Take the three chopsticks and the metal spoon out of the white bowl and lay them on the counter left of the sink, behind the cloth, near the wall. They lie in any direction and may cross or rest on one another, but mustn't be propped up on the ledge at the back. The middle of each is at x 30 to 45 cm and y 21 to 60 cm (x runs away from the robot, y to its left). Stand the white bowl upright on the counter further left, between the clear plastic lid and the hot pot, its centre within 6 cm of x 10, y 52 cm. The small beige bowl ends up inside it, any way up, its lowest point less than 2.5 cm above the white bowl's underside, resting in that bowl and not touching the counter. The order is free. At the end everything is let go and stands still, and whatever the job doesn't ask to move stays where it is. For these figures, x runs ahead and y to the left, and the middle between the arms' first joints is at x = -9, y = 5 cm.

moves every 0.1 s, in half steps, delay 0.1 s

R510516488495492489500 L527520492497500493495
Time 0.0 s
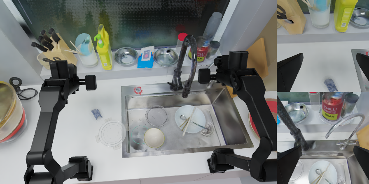C557 R582652375496566575600500505086 L430651368497566575600501503086

R520532477492484480500 L554540483493498486495
R536558459484472463492 L580560476491498477493
R547574447480462454492 L591568471490496475495
R550592442475452447492 L599574469489498473490
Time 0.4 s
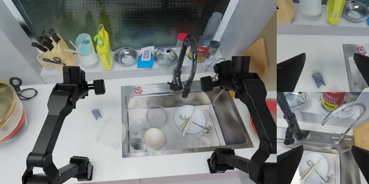C557 R588660368498573569597484519078 L441660364504570571599490504075

R545600443474446445500 L600574468489498473500
R530604450476440449492 L602574469487498472490
R520606458478436454500 L602574469487496472500
R505608470479430460491 L602572469489496473489
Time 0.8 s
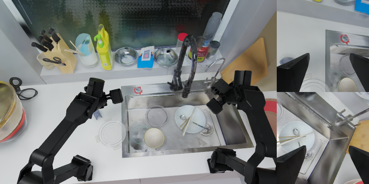C557 R596683356501585553566460564064 L464677356517575564595471509058

R495610478478428464500 L603574467489496473500
R489612481478426469491 L603574467489498473490
R490612479478426471500 L603574467487498472500
R490614479482422476492 L602572469487498472490
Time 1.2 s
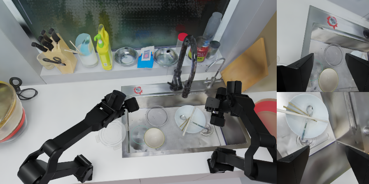C557 R595705350496593537516464592053 L484692350529575559588455514044

R490616479482420481500 L600572468489498473500
R490620479485430486491 L586562471491498477492
R489626476487440487495 L575550477492496480500
R489624476492460490492 L540528490495498489500
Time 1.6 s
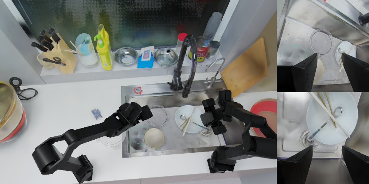C557 R593726346491597524470474592045 L500703344539574555581444519036

R488616478494476494500 L512510496
R492592483497490498493
R494568487
R496534495
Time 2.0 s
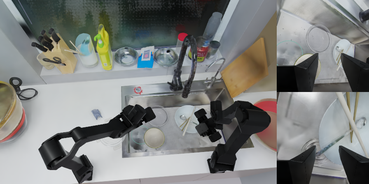C557 R591749341490598518456479587036 L503706343540574554579442521036

R498510499
hold
hold
hold
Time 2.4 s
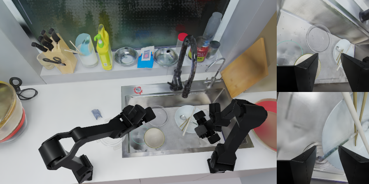C557 R591750341490598519456479587036 L503706343540574554579442521036

hold
R499518502500500500495
R499536502500500500495
R498546503
R498544503
R498538506
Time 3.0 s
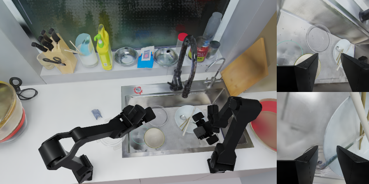C557 R590758341490598519456479587030 L503706343540574554579442521036

R497534508
R499520504500500500470
R502508501500500500470
R502500501501500498484
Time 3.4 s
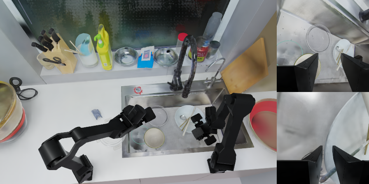C557 R590762342490598519456478587006 L503706343540574554579442521036

R500500500500500500494
R501502498500500500495
R503500499500500500495
R513500499498502499495
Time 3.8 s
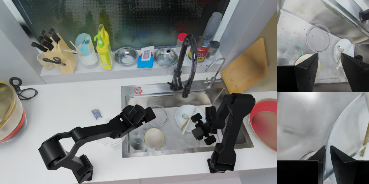C557 R590762342490597520455478587006 L503706343540574554579442521036

R523500501
R538500504500506500495
R551500502500506500495
R555500503501502498495
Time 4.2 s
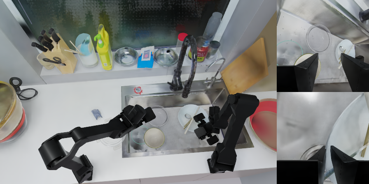C557 R597762342490598519459478589005 L503706343540574554579442521036

R555502503501496498495
R544500503500494500495
R535500501500494500495
R517502499
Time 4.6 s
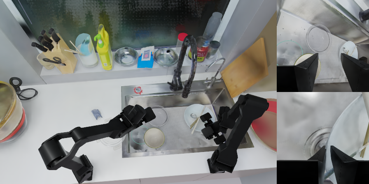C557 R605762343490598520456478587005 L503706343540574554579442521036

R506500502
hold
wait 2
R500500500500500500525
R500500500500500500525
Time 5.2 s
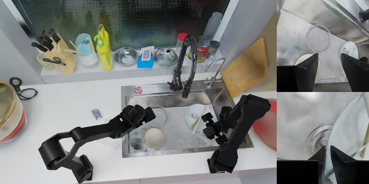C557 R606762343489598519456478587009 L503706343540574554579442521036

R502480497500500500521 L522506507
R503456495 L546514511
R490426501501494498500 L575520521502502497500
R476406508502488497500 L592526527503502495500
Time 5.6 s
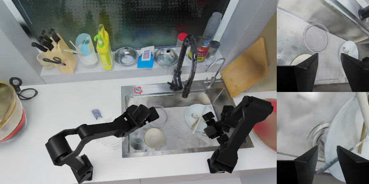C557 R607756343490598519456479587030 L509708345540574554579442520036

R453392524503480495500 L608528533503504495500
R439390534503476492500 L615532533503504495500
R454380537505484492500 L615536533503502495500
R477372528505496492500 L613542529503502495500
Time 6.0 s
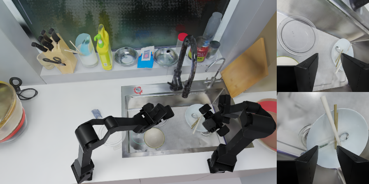C557 R598735348492598519443480580030 L531715351544572554578440516036

R505366518505508492500 L606554524
R523366513505516492500 L602564519
R536376507504520493500 L596574515501502498500
R537382505506520494500 L588584512
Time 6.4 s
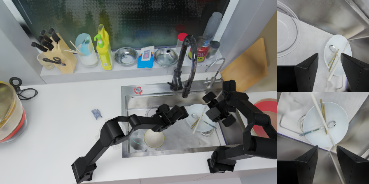C557 R600709352499597522447481582030 L552727355546570555577438514036

R531408501503516495500 L578586508
R523430501503514495500 L572584504
R512466500501508498500 L558568502
R504488501 L543554504
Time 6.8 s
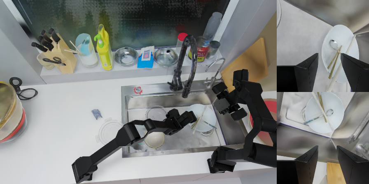C557 R606692352506597525456480588030 L568746356546570554578439513036

L522526503
L507508500
hold
hold
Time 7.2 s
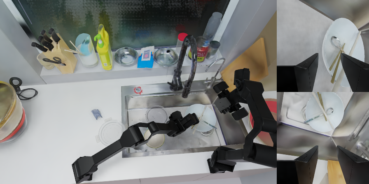C557 R606692352505597524456480588030 L571750356546570555578439514036

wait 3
L507514504
L508534510
L514540512501500498494
L512540515500500500494
L516532513
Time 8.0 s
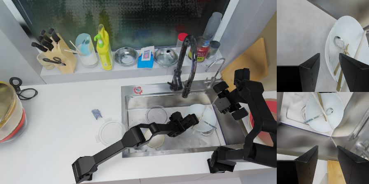C557 R606692352505597524456480588030 L573757358546570555577438514028

L515526514
L509514508501500498470
L503504502501500498470
L502500501500500500486
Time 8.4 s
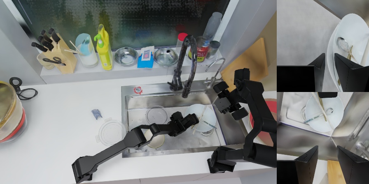C557 R606692352505597524456480588030 L574760361546569555577437514009

hold
hold
hold
L497492498
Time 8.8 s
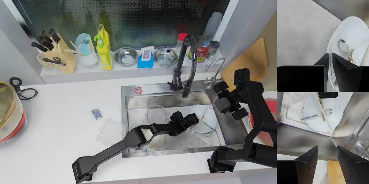C557 R606692352505597524456480588030 L575760361546569555577438514004

L496482495
L493468496
L495456497
L498452499
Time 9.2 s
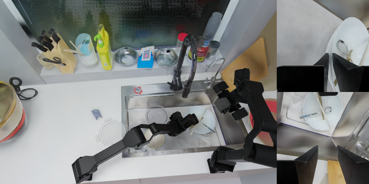C557 R606692352505597524456480588030 L572757359545571554578440515004

L500454500
L501468503
L502480504
L505486503
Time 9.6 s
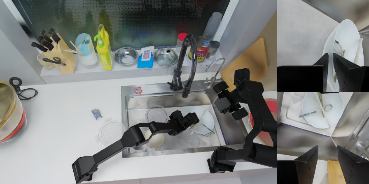C557 R606692352505597524456480588030 L572753358545571554578440514005

L506486506
L506488506
L507488504
L504490505
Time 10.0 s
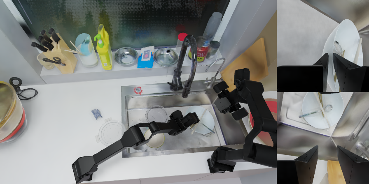C557 R606692352505597524456480588030 L572752358545571554578439514005

L502494501
L503494502
hold
hold
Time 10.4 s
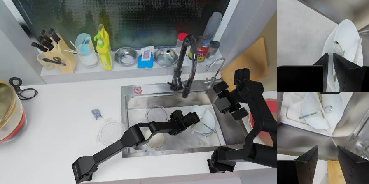C557 R606692352505597524456480588030 L573751359546570554578439514005

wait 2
L501514498
L503528495
L503534495
L503534495
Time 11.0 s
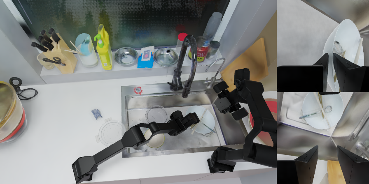C557 R606692352505597524456480588030 L573754359546570555577438514005

L502538494
L501540496
L499526497499500502524
L499510497499500502524
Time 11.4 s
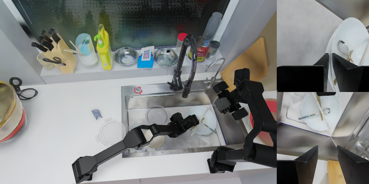C557 R606692352505597524456480588030 L574759358546569555577437514008

L497508498499500502520
L494510498
L495512497
L494512498
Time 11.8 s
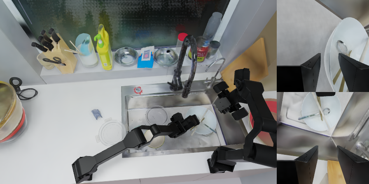C557 R606692352505597524456480588030 L574760358547569555577437514029

L497508498
hold
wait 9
L509506494489508498500
L518514488477514495500
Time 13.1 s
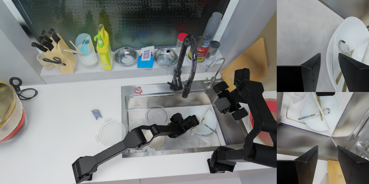C557 R606692352505597524456480588030 L574760358547570554577438514029

L512512489482510495472
L504504493494502498472
L498502499501500503487
hold
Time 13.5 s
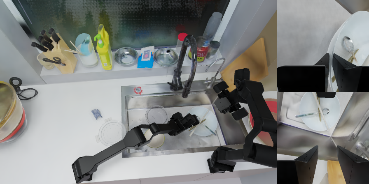C557 R606692352505597524456480588030 L576763356550574545577438517002

hold
hold
L499488497
L498480496
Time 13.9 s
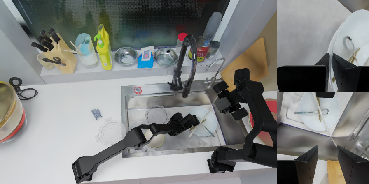C557 R606692352505597524456480588030 L575762356550574545577439516002

L497464498
L497454498
L498450499
L501454498
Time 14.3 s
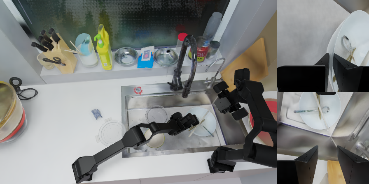C557 R606692352505597524456480588030 L574757355549575544578440517003

L500472500
L503486502
L503492502
L502492504
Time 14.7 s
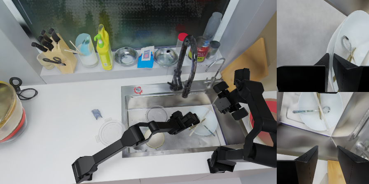C557 R606692352505597524456480588030 L573754354549575544578440517003

L502492504
L504490505
L505492503
L503494499
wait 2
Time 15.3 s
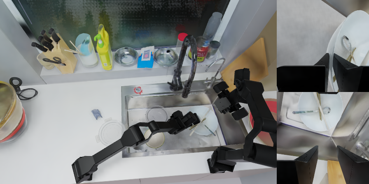C557 R606692352505597524456480588030 L574753355549575544578439517003

hold
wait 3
L487488498
L475474498498498499498
L457458496498496499498
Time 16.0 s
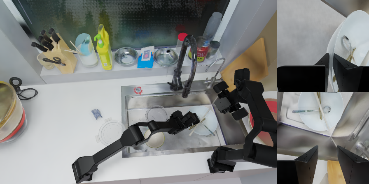C557 R606692352505597524456480588030 L571751354549575544578439517003

L447450494498494499498
L436440492498494499498
L428432489497494501498
L422428492497492501498
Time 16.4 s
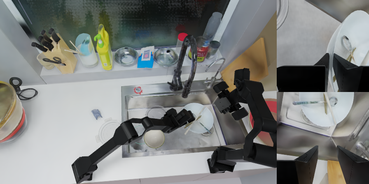C557 R606692352505597524456480588030 L559739353548575546577439520003

L422424492498492499498
L418430489497492501498
L417432488497492501498
L413436491497490501498
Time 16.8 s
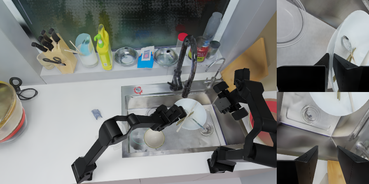C557 R606692352505597524456480588030 L544723352545576547575439525003

L411438489498490499498
L407446489498488499498
L403452487497488501498
L401460487497486501498
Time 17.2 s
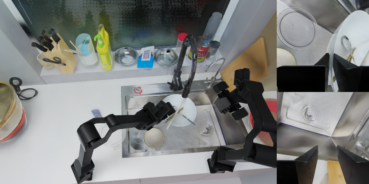C557 R606692352505597524456480588030 L525711350542576550573439532003

L398462488499484502498
L393470487499482502498
L391476488499480502498
L393480487498480499498
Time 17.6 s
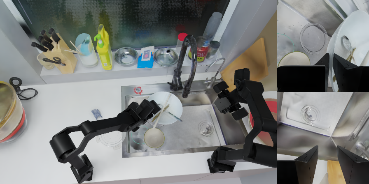C557 R606692352505597524456480588030 L504703347535576554569440541003

L392486486500480500498
L391490488500480500498
L389492487499480502498
L389494487499480502498
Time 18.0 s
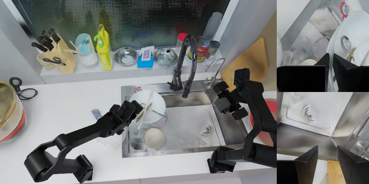C557 R606692352505597524456480588030 L485701345528576558562439549003

L389494487499480502498
L389494487500478500498
L390492485500478500498
L388494484499476502498
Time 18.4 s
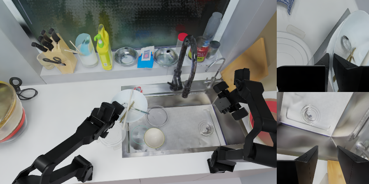C557 R606692352505597524456480588030 L460698343518576563553439559003

L390496482499476502498
L391496481499476502498
L389496480499474502498
L388498477499472502498
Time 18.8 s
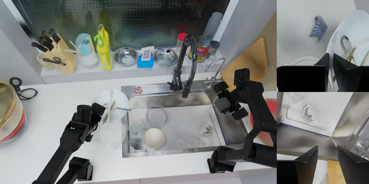C557 R606692352505597524456480588030 L438697339506576565542439568003

L391498476499470502498
L393502470498468499498
L392504467500464500498
L396510458500462500498
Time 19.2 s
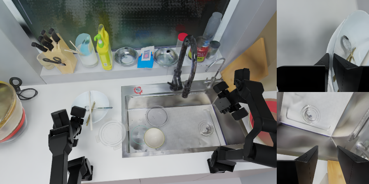C557 R606692352505597524456480588030 L419696335493576564527439575003

L400514451497460501498
L410520441498458499498
L418524432500458500498
L432528429500462500498
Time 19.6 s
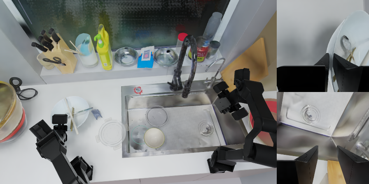C557 R606692352505597524456480588030 L398700323472576558501440580003

L445528430498464499498
L461528443499474497498
L469526453499480497498
L478520471496492499498
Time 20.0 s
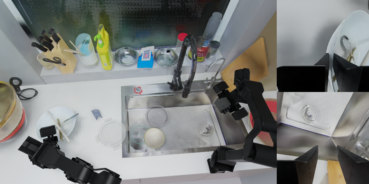C557 R606692352505597524456480588030 L389704312461576552486440579003

L485520483494498498498
L489518491494506498498
L493518493491508499498
L494518494491512499498
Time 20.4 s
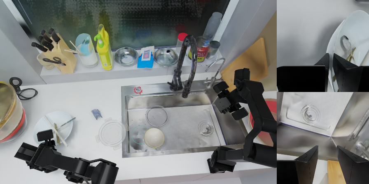C557 R606692352505597524456480588030 L386708308461578548486443581003

L495520497491512499498
L495518497491512499498
L498520499489512498498
L499512497494506498535
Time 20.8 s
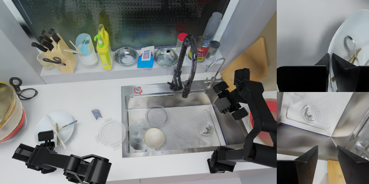C557 R606692352505597524456480588030 L384710308465581547494448585001

L501504498497502498535
L506506499499500497527
L506506499499500497506
L504506501
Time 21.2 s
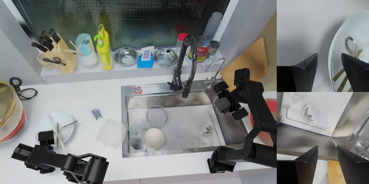C557 R606692352505597524456480588030 L384711308465581546495449586037

L506506499
hold
hold
hold
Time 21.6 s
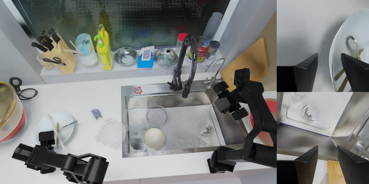C557 R606692352505597524456480588030 L384711308466582546495449586037

hold
L502476497
L505452492
L506430502487518498500
L510422514474536495500
L508432532464556496500
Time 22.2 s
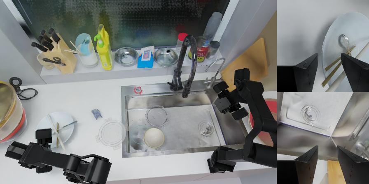C557 R606692352505597524456480588030 L386699308473586543505456590037

L508454539458564494500
L507474548456570495504
L508484550456570497500
L508490553458572499505
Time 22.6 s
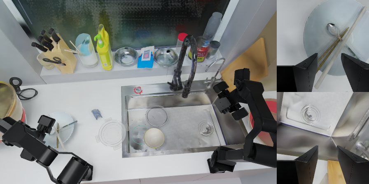C557 R606692352505597524456480588030 L387693316491596527541479589039

L505492554459572497500
L504494545464562496500
L505496539469552496500
L501496520484528499500
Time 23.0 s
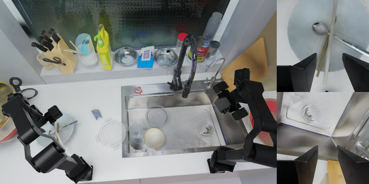C557 R606692352505597524456480588030 L388691326501600501580499560041

L500498507494510501500
hold
hold
hold
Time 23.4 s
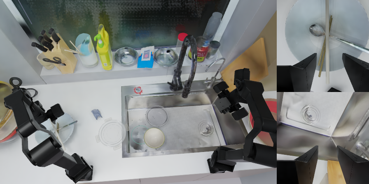C557 R606692352505597524456480588030 L388691327501600498583501556041

hold
L505522492500498500496
L510544485500496500500
L512560482498496499492
L512564486500496500500
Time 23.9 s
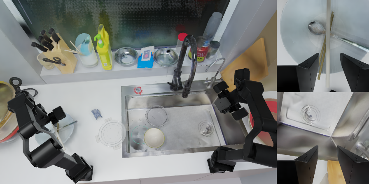C557 R606692352505597524456480588030 L389696325501600498582501558035

L505556492
L502544497
L500522500498500499469
L500508500498500499469
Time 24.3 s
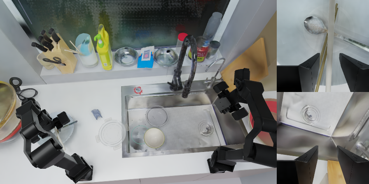C557 R606692352505597524456480588030 L390707324501600498581501559017

L500500500500500500483
L500500500500500500494
L501502498500500500494
L500500500500500500494
L503482499500498500494
L502464501500494500494
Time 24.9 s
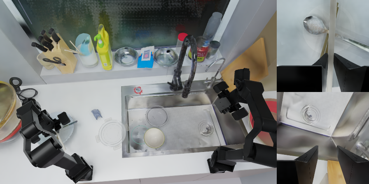C557 R606692352505597524456480588030 L390706324500600498581501559006

L511460517500498500494
L522466531500504500494
L515480524
L504494508
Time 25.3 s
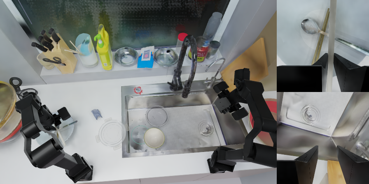C557 R606692352505597524456480588030 L394699328501600498581501559006

hold
hold
hold
L516500523
L531496547
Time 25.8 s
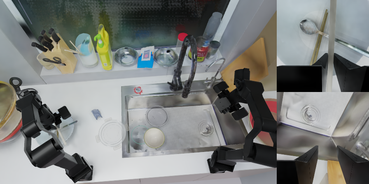C557 R606692352505597524456480588030 L394699328501600498581501559006

L550496576503502499494
L561496593
L569498606
L571500607
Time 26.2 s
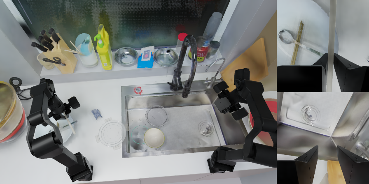C557 R606692352505597524456480588030 L406698346500600498581501558006

L572506605500496500494
L571510607503492499494
L571518604503488499494
L569522603503486499494
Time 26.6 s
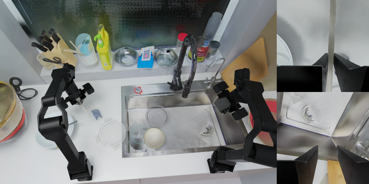C557 R606692352505597524456480588030 L420701368500600499579501562006

L557532585500488500494
L546540571501490498494
L530552546500494500494
L521558530
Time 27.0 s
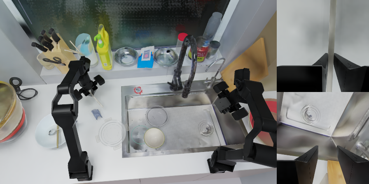C557 R606692352505597524456480588030 L430709382500600499574501568006

L511554517
L505548511
L502528504500500500514
L500514500500498500514
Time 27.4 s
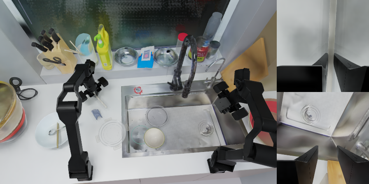C557 R606692352505597524456480588030 L431718384500600499574501567007

L500502500500500500513
hold
hold
hold
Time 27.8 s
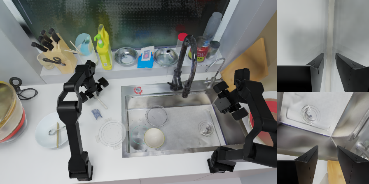C557 R606692352505597524456480588030 L431719384500600499574501568019

hold
L501478498
L501458498
L489430483499490497500
L477412466499482497500
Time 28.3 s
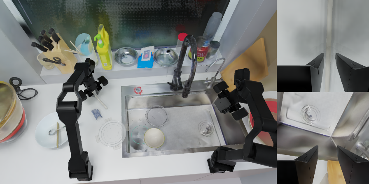C557 R606692352505597524456480588030 L431711383500600499573501568019

L452426430497464493507
L436450408497452491507
L425470396496440488508
L426474394498438489500
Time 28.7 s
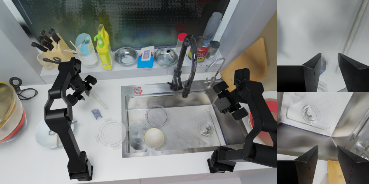C557 R606692352505597524456480588030 L419699367505600497548500588027

L426484391498434489507
L424490393498432489505
L428498395498432489507
L430502399497432491505
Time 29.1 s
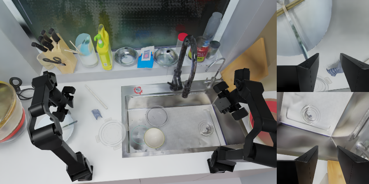C557 R606692352505597524456480588030 L406696348513599499509500600034

L446504419498446492505
L457502441499458494500
L480500472499480497500
L494500491500494500500
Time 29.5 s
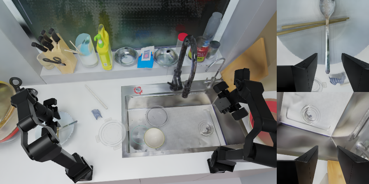C557 R606692352505597524456480588030 L395697333517599503472502596039

hold
hold
hold
hold
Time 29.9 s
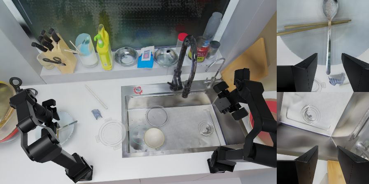C557 R606692352505597524456480588030 L395696333517599503473502596039

L498522503500500500493
L498544506500500500493
L501558506500500500493
L502558504
L501550503
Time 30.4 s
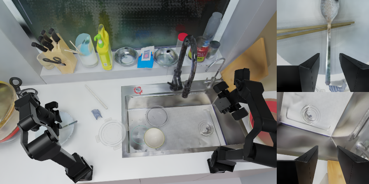C557 R606692352505597524456480588030 L395706334516599504473501596025

L500546500
L501526498498502499472
L500508500498502499472
L500500500500500500487
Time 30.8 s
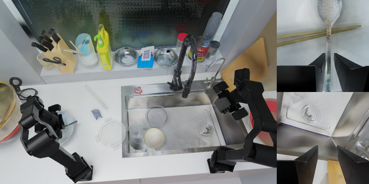C557 R606692352505597524456480588030 L395712334516599504473501596005

L502500501500500500495
L503500499501500498495
L500500500500500500495
L500484500
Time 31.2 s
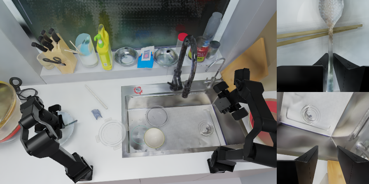C557 R606692352505597524456480588030 L395712334517599503473501596005

L500466500500496500495
L504442508
L509428515
L510430521500502500495
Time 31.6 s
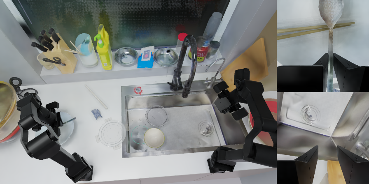C557 R606692352505597524456480588030 L396702336516599504472501596005

L509440523
L507468514
L501490506
hold
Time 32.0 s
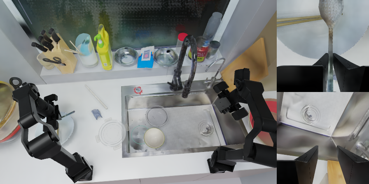C557 R606692352505597524456480588030 L397694338516599503473502596005

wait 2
L508498524502516504495
L516498549503532509495
L528498581505552518495
L532500600505564522495
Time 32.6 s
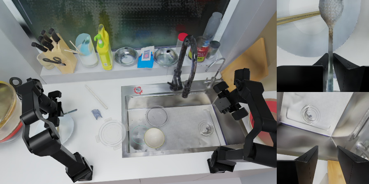C557 R606692352505597524456480588030 L400694347512599502492498600005

L537508611504570527495
L538518613506568528495
L536534610507562526495
L533546603505556525495
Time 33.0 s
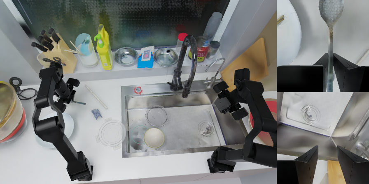C557 R606692352505597524456480588030 L408698369495600505539497592005

L524552580505540518495
L516556559504528512495
L511558538502516508495
L510560525499510504495
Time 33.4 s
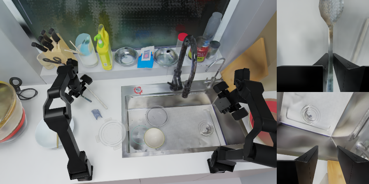C557 R606692352505597524456480588030 L411709382487599509559500581005

L506552516
L501546510
L499526504500500500514
L501510503500500500514
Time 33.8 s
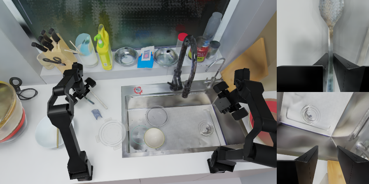C557 R606692352505597524456480588030 L412718384487599509561501580005

L500502500500500500513
hold
hold
hold
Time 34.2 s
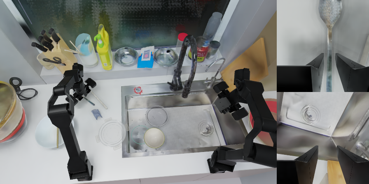C557 R606692352505597524456480588030 L412718384487599509561501580018

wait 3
L500482500
L500464500
L496438488500504500500
L492422476496508499500
L478430442491520499505
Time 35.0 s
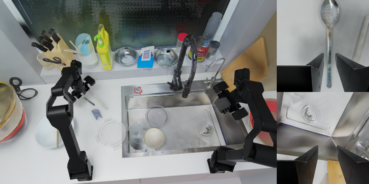C557 R606692352505597524456480588030 L411708382487599509563501578018

L467446411485530497505
L462466391482534495507
L462472391482536495500
L458482389484532495507
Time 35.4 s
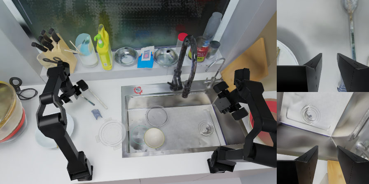C557 R606692352505597524456480588030 L404698363492600500578506562026

L458486389486530493505
L459492387485526490507
L461496388486526488505
L463500392488522490507
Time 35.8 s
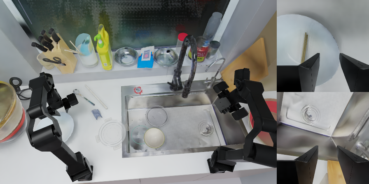C557 R606692352505597524456480588030 L396696340498600492589506545034

L464502398489520488500
L472504422491514492500
L479502441494510494500
L491502470498506496500
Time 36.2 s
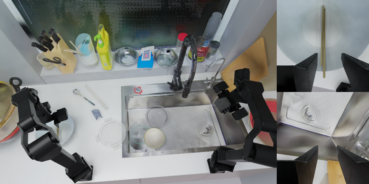C557 R606692352505597524456480588030 L390696324504599487593501536038

L495500489
hold
hold
hold
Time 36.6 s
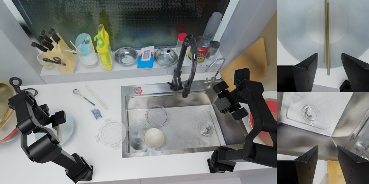C557 R606692352505597524456480588030 L389696323504599487594501534038

hold
L501516498
L502536494
L501550491498498499500
L501552491
L499552494500498500496
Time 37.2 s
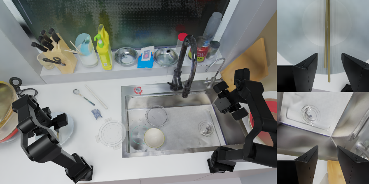C557 R606692352505597524456480588030 L390703322505599486594500535038

L499550497
L500542500
L500534500
L498518499498500499467
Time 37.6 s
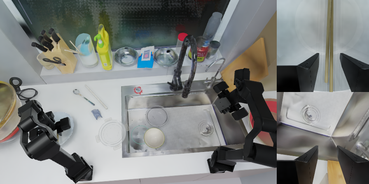C557 R606692352505597524456480588030 L390712321505599486593501536033

L499508497498500499467
L500502500500500500481
hold
hold
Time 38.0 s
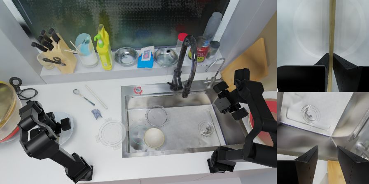C557 R606692352505597524456480588030 L390714321504599486593501536003

hold
L501482498
L501464498500496500497
L509436508
L515422514
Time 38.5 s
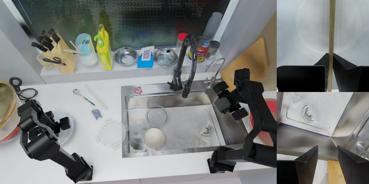C557 R606692352505597524456480588030 L390708321505599486593501537003

L518426517499502502497
L518438517500504500497
L509466511
L501486506
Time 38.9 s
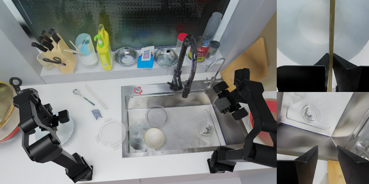C557 R606692352505597524456480588030 L393696324505599485594501535003

hold
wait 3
L522498522503502502497
L545498544507506504497
L569496569510508507497
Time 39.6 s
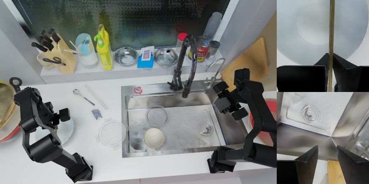C557 R606692352505597524456480588030 L397695328503599487594501533003

L583496585512510508497
L590496595512508508497
L595500596510508507497
L595504596511504505497
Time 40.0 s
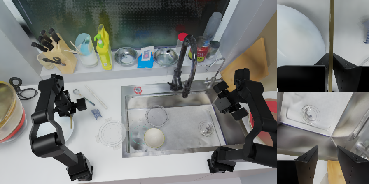C557 R606692352505597524456480588030 L412695344498600493596504528003

L593508595514500504497
L592514594515496503497
L593520595513494502497
L590526595514490500497
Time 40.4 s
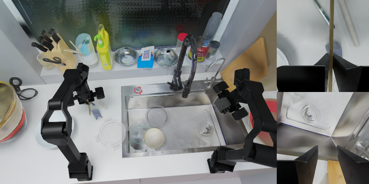C557 R606692352505597524456480588030 L434698365494600503596504529003

L592528594516486498497
L577536579513488499497
L564542566509490497497
L540552545506494499497
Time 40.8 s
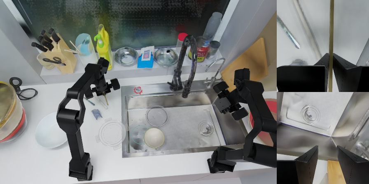C557 R606692352505597524456480588030 L448705380494599511593502536003

L527558532
L513556516
L508552510
L504528505500500500514
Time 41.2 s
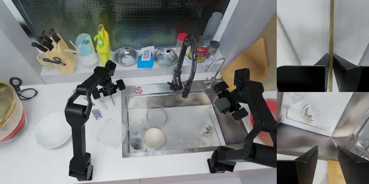C557 R606692352505597524456480588030 L453716385494599512592501538003

L502512501500500500514
L500500500501498498513
hold
hold
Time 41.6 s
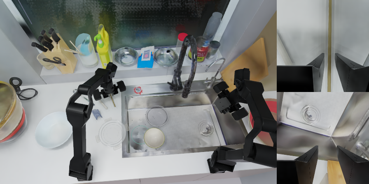C557 R606692352505597524456480588030 L453719385494599512592500539016

hold
hold
hold
hold
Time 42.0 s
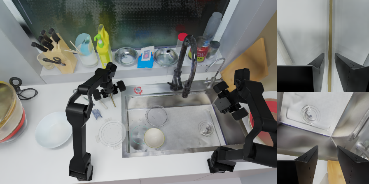C557 R606692352505597524456480588030 L453719385495599512592500539016

hold
L500482500
L501462498
L515438491498512499500
L530426479498522496500
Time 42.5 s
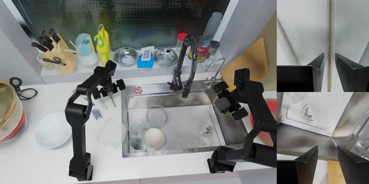C557 R606692352505597524456480588030 L454712385495599512593500538016

L565452456494548491500
L592484441487566487500
L607506432485576486507
L606506431485576486507
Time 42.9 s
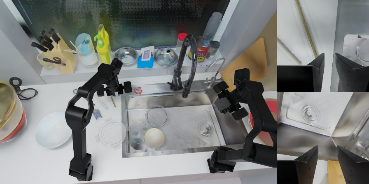C557 R606692352505597524456480588030 L470706374507600504600493498019

L606508431487576484507
L606508431487576484500
L603514431487576484505
L602518433487574484500
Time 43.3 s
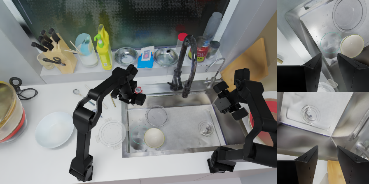C557 R606692352505597524456480588030 L491707361517598488584480450027

L592542436487566487507
L585564441489558488505
L560592456494542491506
L543606468496528495500
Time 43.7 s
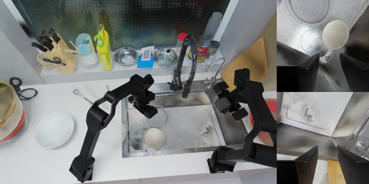C557 R606692352505597524456480588030 L507719348518595473555468423034

L521610483498512499505
L510610488
L505588492
L503568495
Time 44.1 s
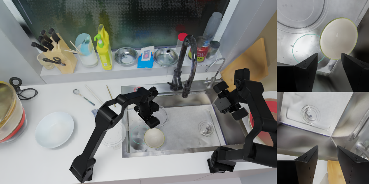C557 R606692352505597524456480588030 L510738346517595472551467420038

L502534497
L500514500
L502500501
hold
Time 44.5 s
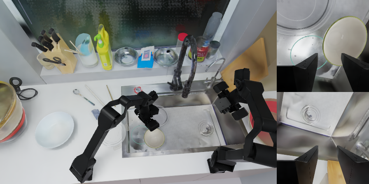C557 R606692352505597524456480588030 L510745345516595472551467420038

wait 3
L500522500
L501546498
L502560494498500499495
L504560491498500499495
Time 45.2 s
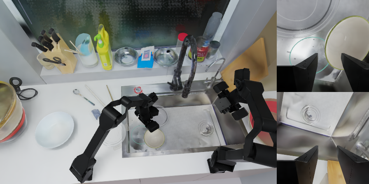C557 R606692352505597524456480588030 L510752344517594472551467420036

L505552489
L505542489
L503522495500500500468
L501506498500498500467
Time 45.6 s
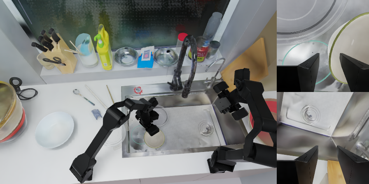C557 R606692352505597524456480588030 L511759342517594471550467420025

L500500500500498500483
hold
hold
hold
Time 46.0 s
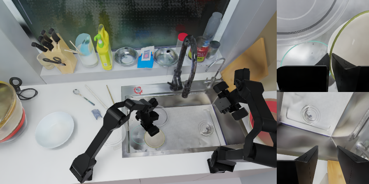C557 R606692352505597524456480588030 L511760342517594471551467421001

L497486501
L496472502
L495452504
L496438502
L494440501
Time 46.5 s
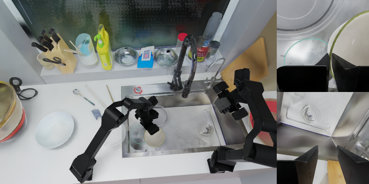C557 R606692352505597524456480588030 L510754343517594472552467421001

L496446502
L496470502
L499488502
hold
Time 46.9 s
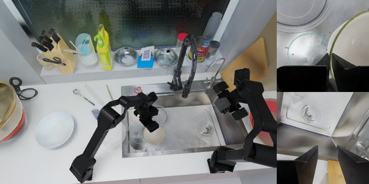C557 R606692352505597524456480588030 L509745343517594471552467421001

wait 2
L498466496
L494434491502498501499
L492398487502494501499
L487378487502492501499
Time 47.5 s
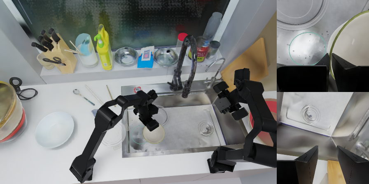C557 R606692352505597524456480588030 L509734342517595473552468421001

L487366484500490500499
L484364485502492501499
L469368489501482503499
L455372492502472501499
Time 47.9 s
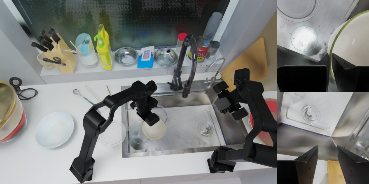C557 R606692352505597524456480588030 L505707340518595474559469425001

L418406504502450501499
L391436517502432501499
L370466522501420503499
L368478523502418504499
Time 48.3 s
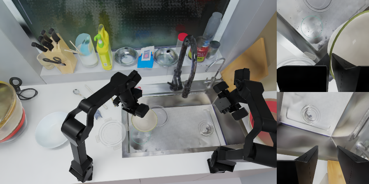C557 R606692352505597524456480588030 L485692342525596485585471457001

L369486514501416503499
L371486506502414501499
L376490492503414499499
L380492483503416499499
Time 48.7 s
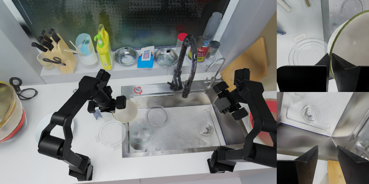C557 R606692352505597524456480588030 L459689343527596503596473512001

L384494472503416499499
L386496466503414499499
L390496459504414498499
L392496453504416498499
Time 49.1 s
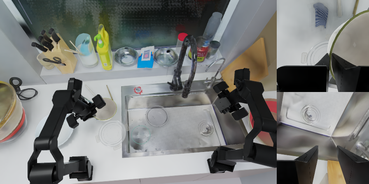C557 R606692352505597524456480588030 L439688338522596517577473558001

L393498449503416499499
L392498446503414499499
L393498444506414499499
L393498444506416499499
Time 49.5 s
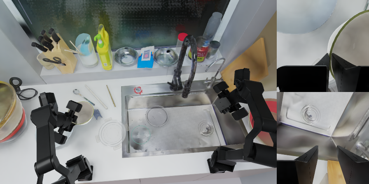C557 R606692352505597524456480588030 L415688326506595529524470592001

L390510445504416498499
L387522447503418499499
L415552466503446499499
L446576484502474501499
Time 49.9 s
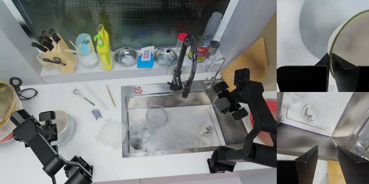C557 R606692352505597524456480588030 L395693316490595530474468591001

L474570495500492500499
L486550500
L494538501
L497534501
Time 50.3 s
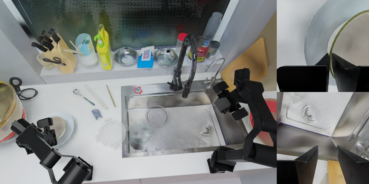C557 R606692352505597524456480588030 L392705316490595530471468590001

L499520502500500500525
L497506501502500501525
L497500501500500500520
hold
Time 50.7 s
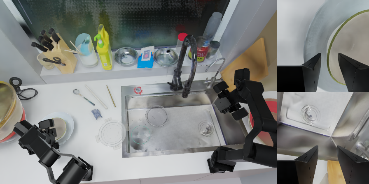C557 R606692352505597524456480588030 L391707316489595531471468590027

hold
hold
hold
L503486492
L505470489
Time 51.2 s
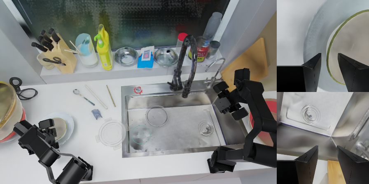C557 R606692352505597524456480588030 L391707316490595530471468590026

L508444488502500501506
L514430490502500501506
L520420499502500501508
L523420508
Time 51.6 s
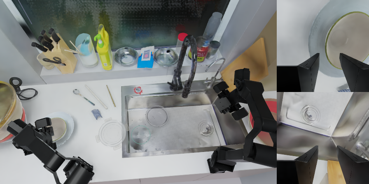C557 R606692352505597524456480588030 L393696314490595530471468590033

L521432509500500500506
L516446508
L509472504
L503490502
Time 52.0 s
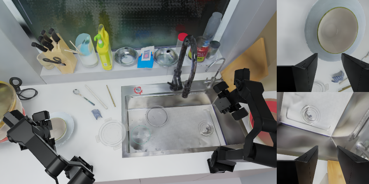C557 R606692352505597524456480588030 L397683316490595531472468590038

hold
hold
hold
hold
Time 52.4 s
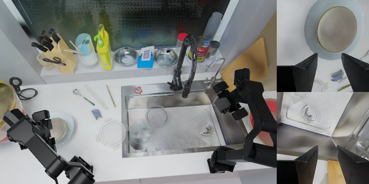C557 R606692352505597524456480588030 L398683315490595531472468590038

hold
hold
hold
hold
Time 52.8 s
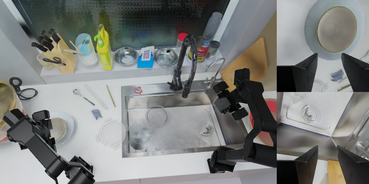C557 R606692352505597524456480588030 L397683315490595531472468590038

hold
hold
hold
hold
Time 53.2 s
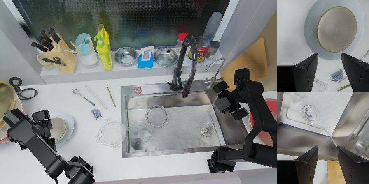C557 R606692352505597524456480588030 L397683316490595531472468590038

hold
hold
hold
hold
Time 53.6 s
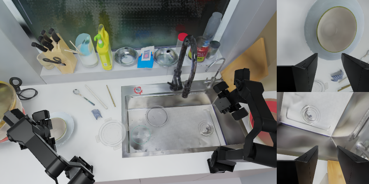C557 R606692352505597524456480588030 L397683316490595531472468590038

done
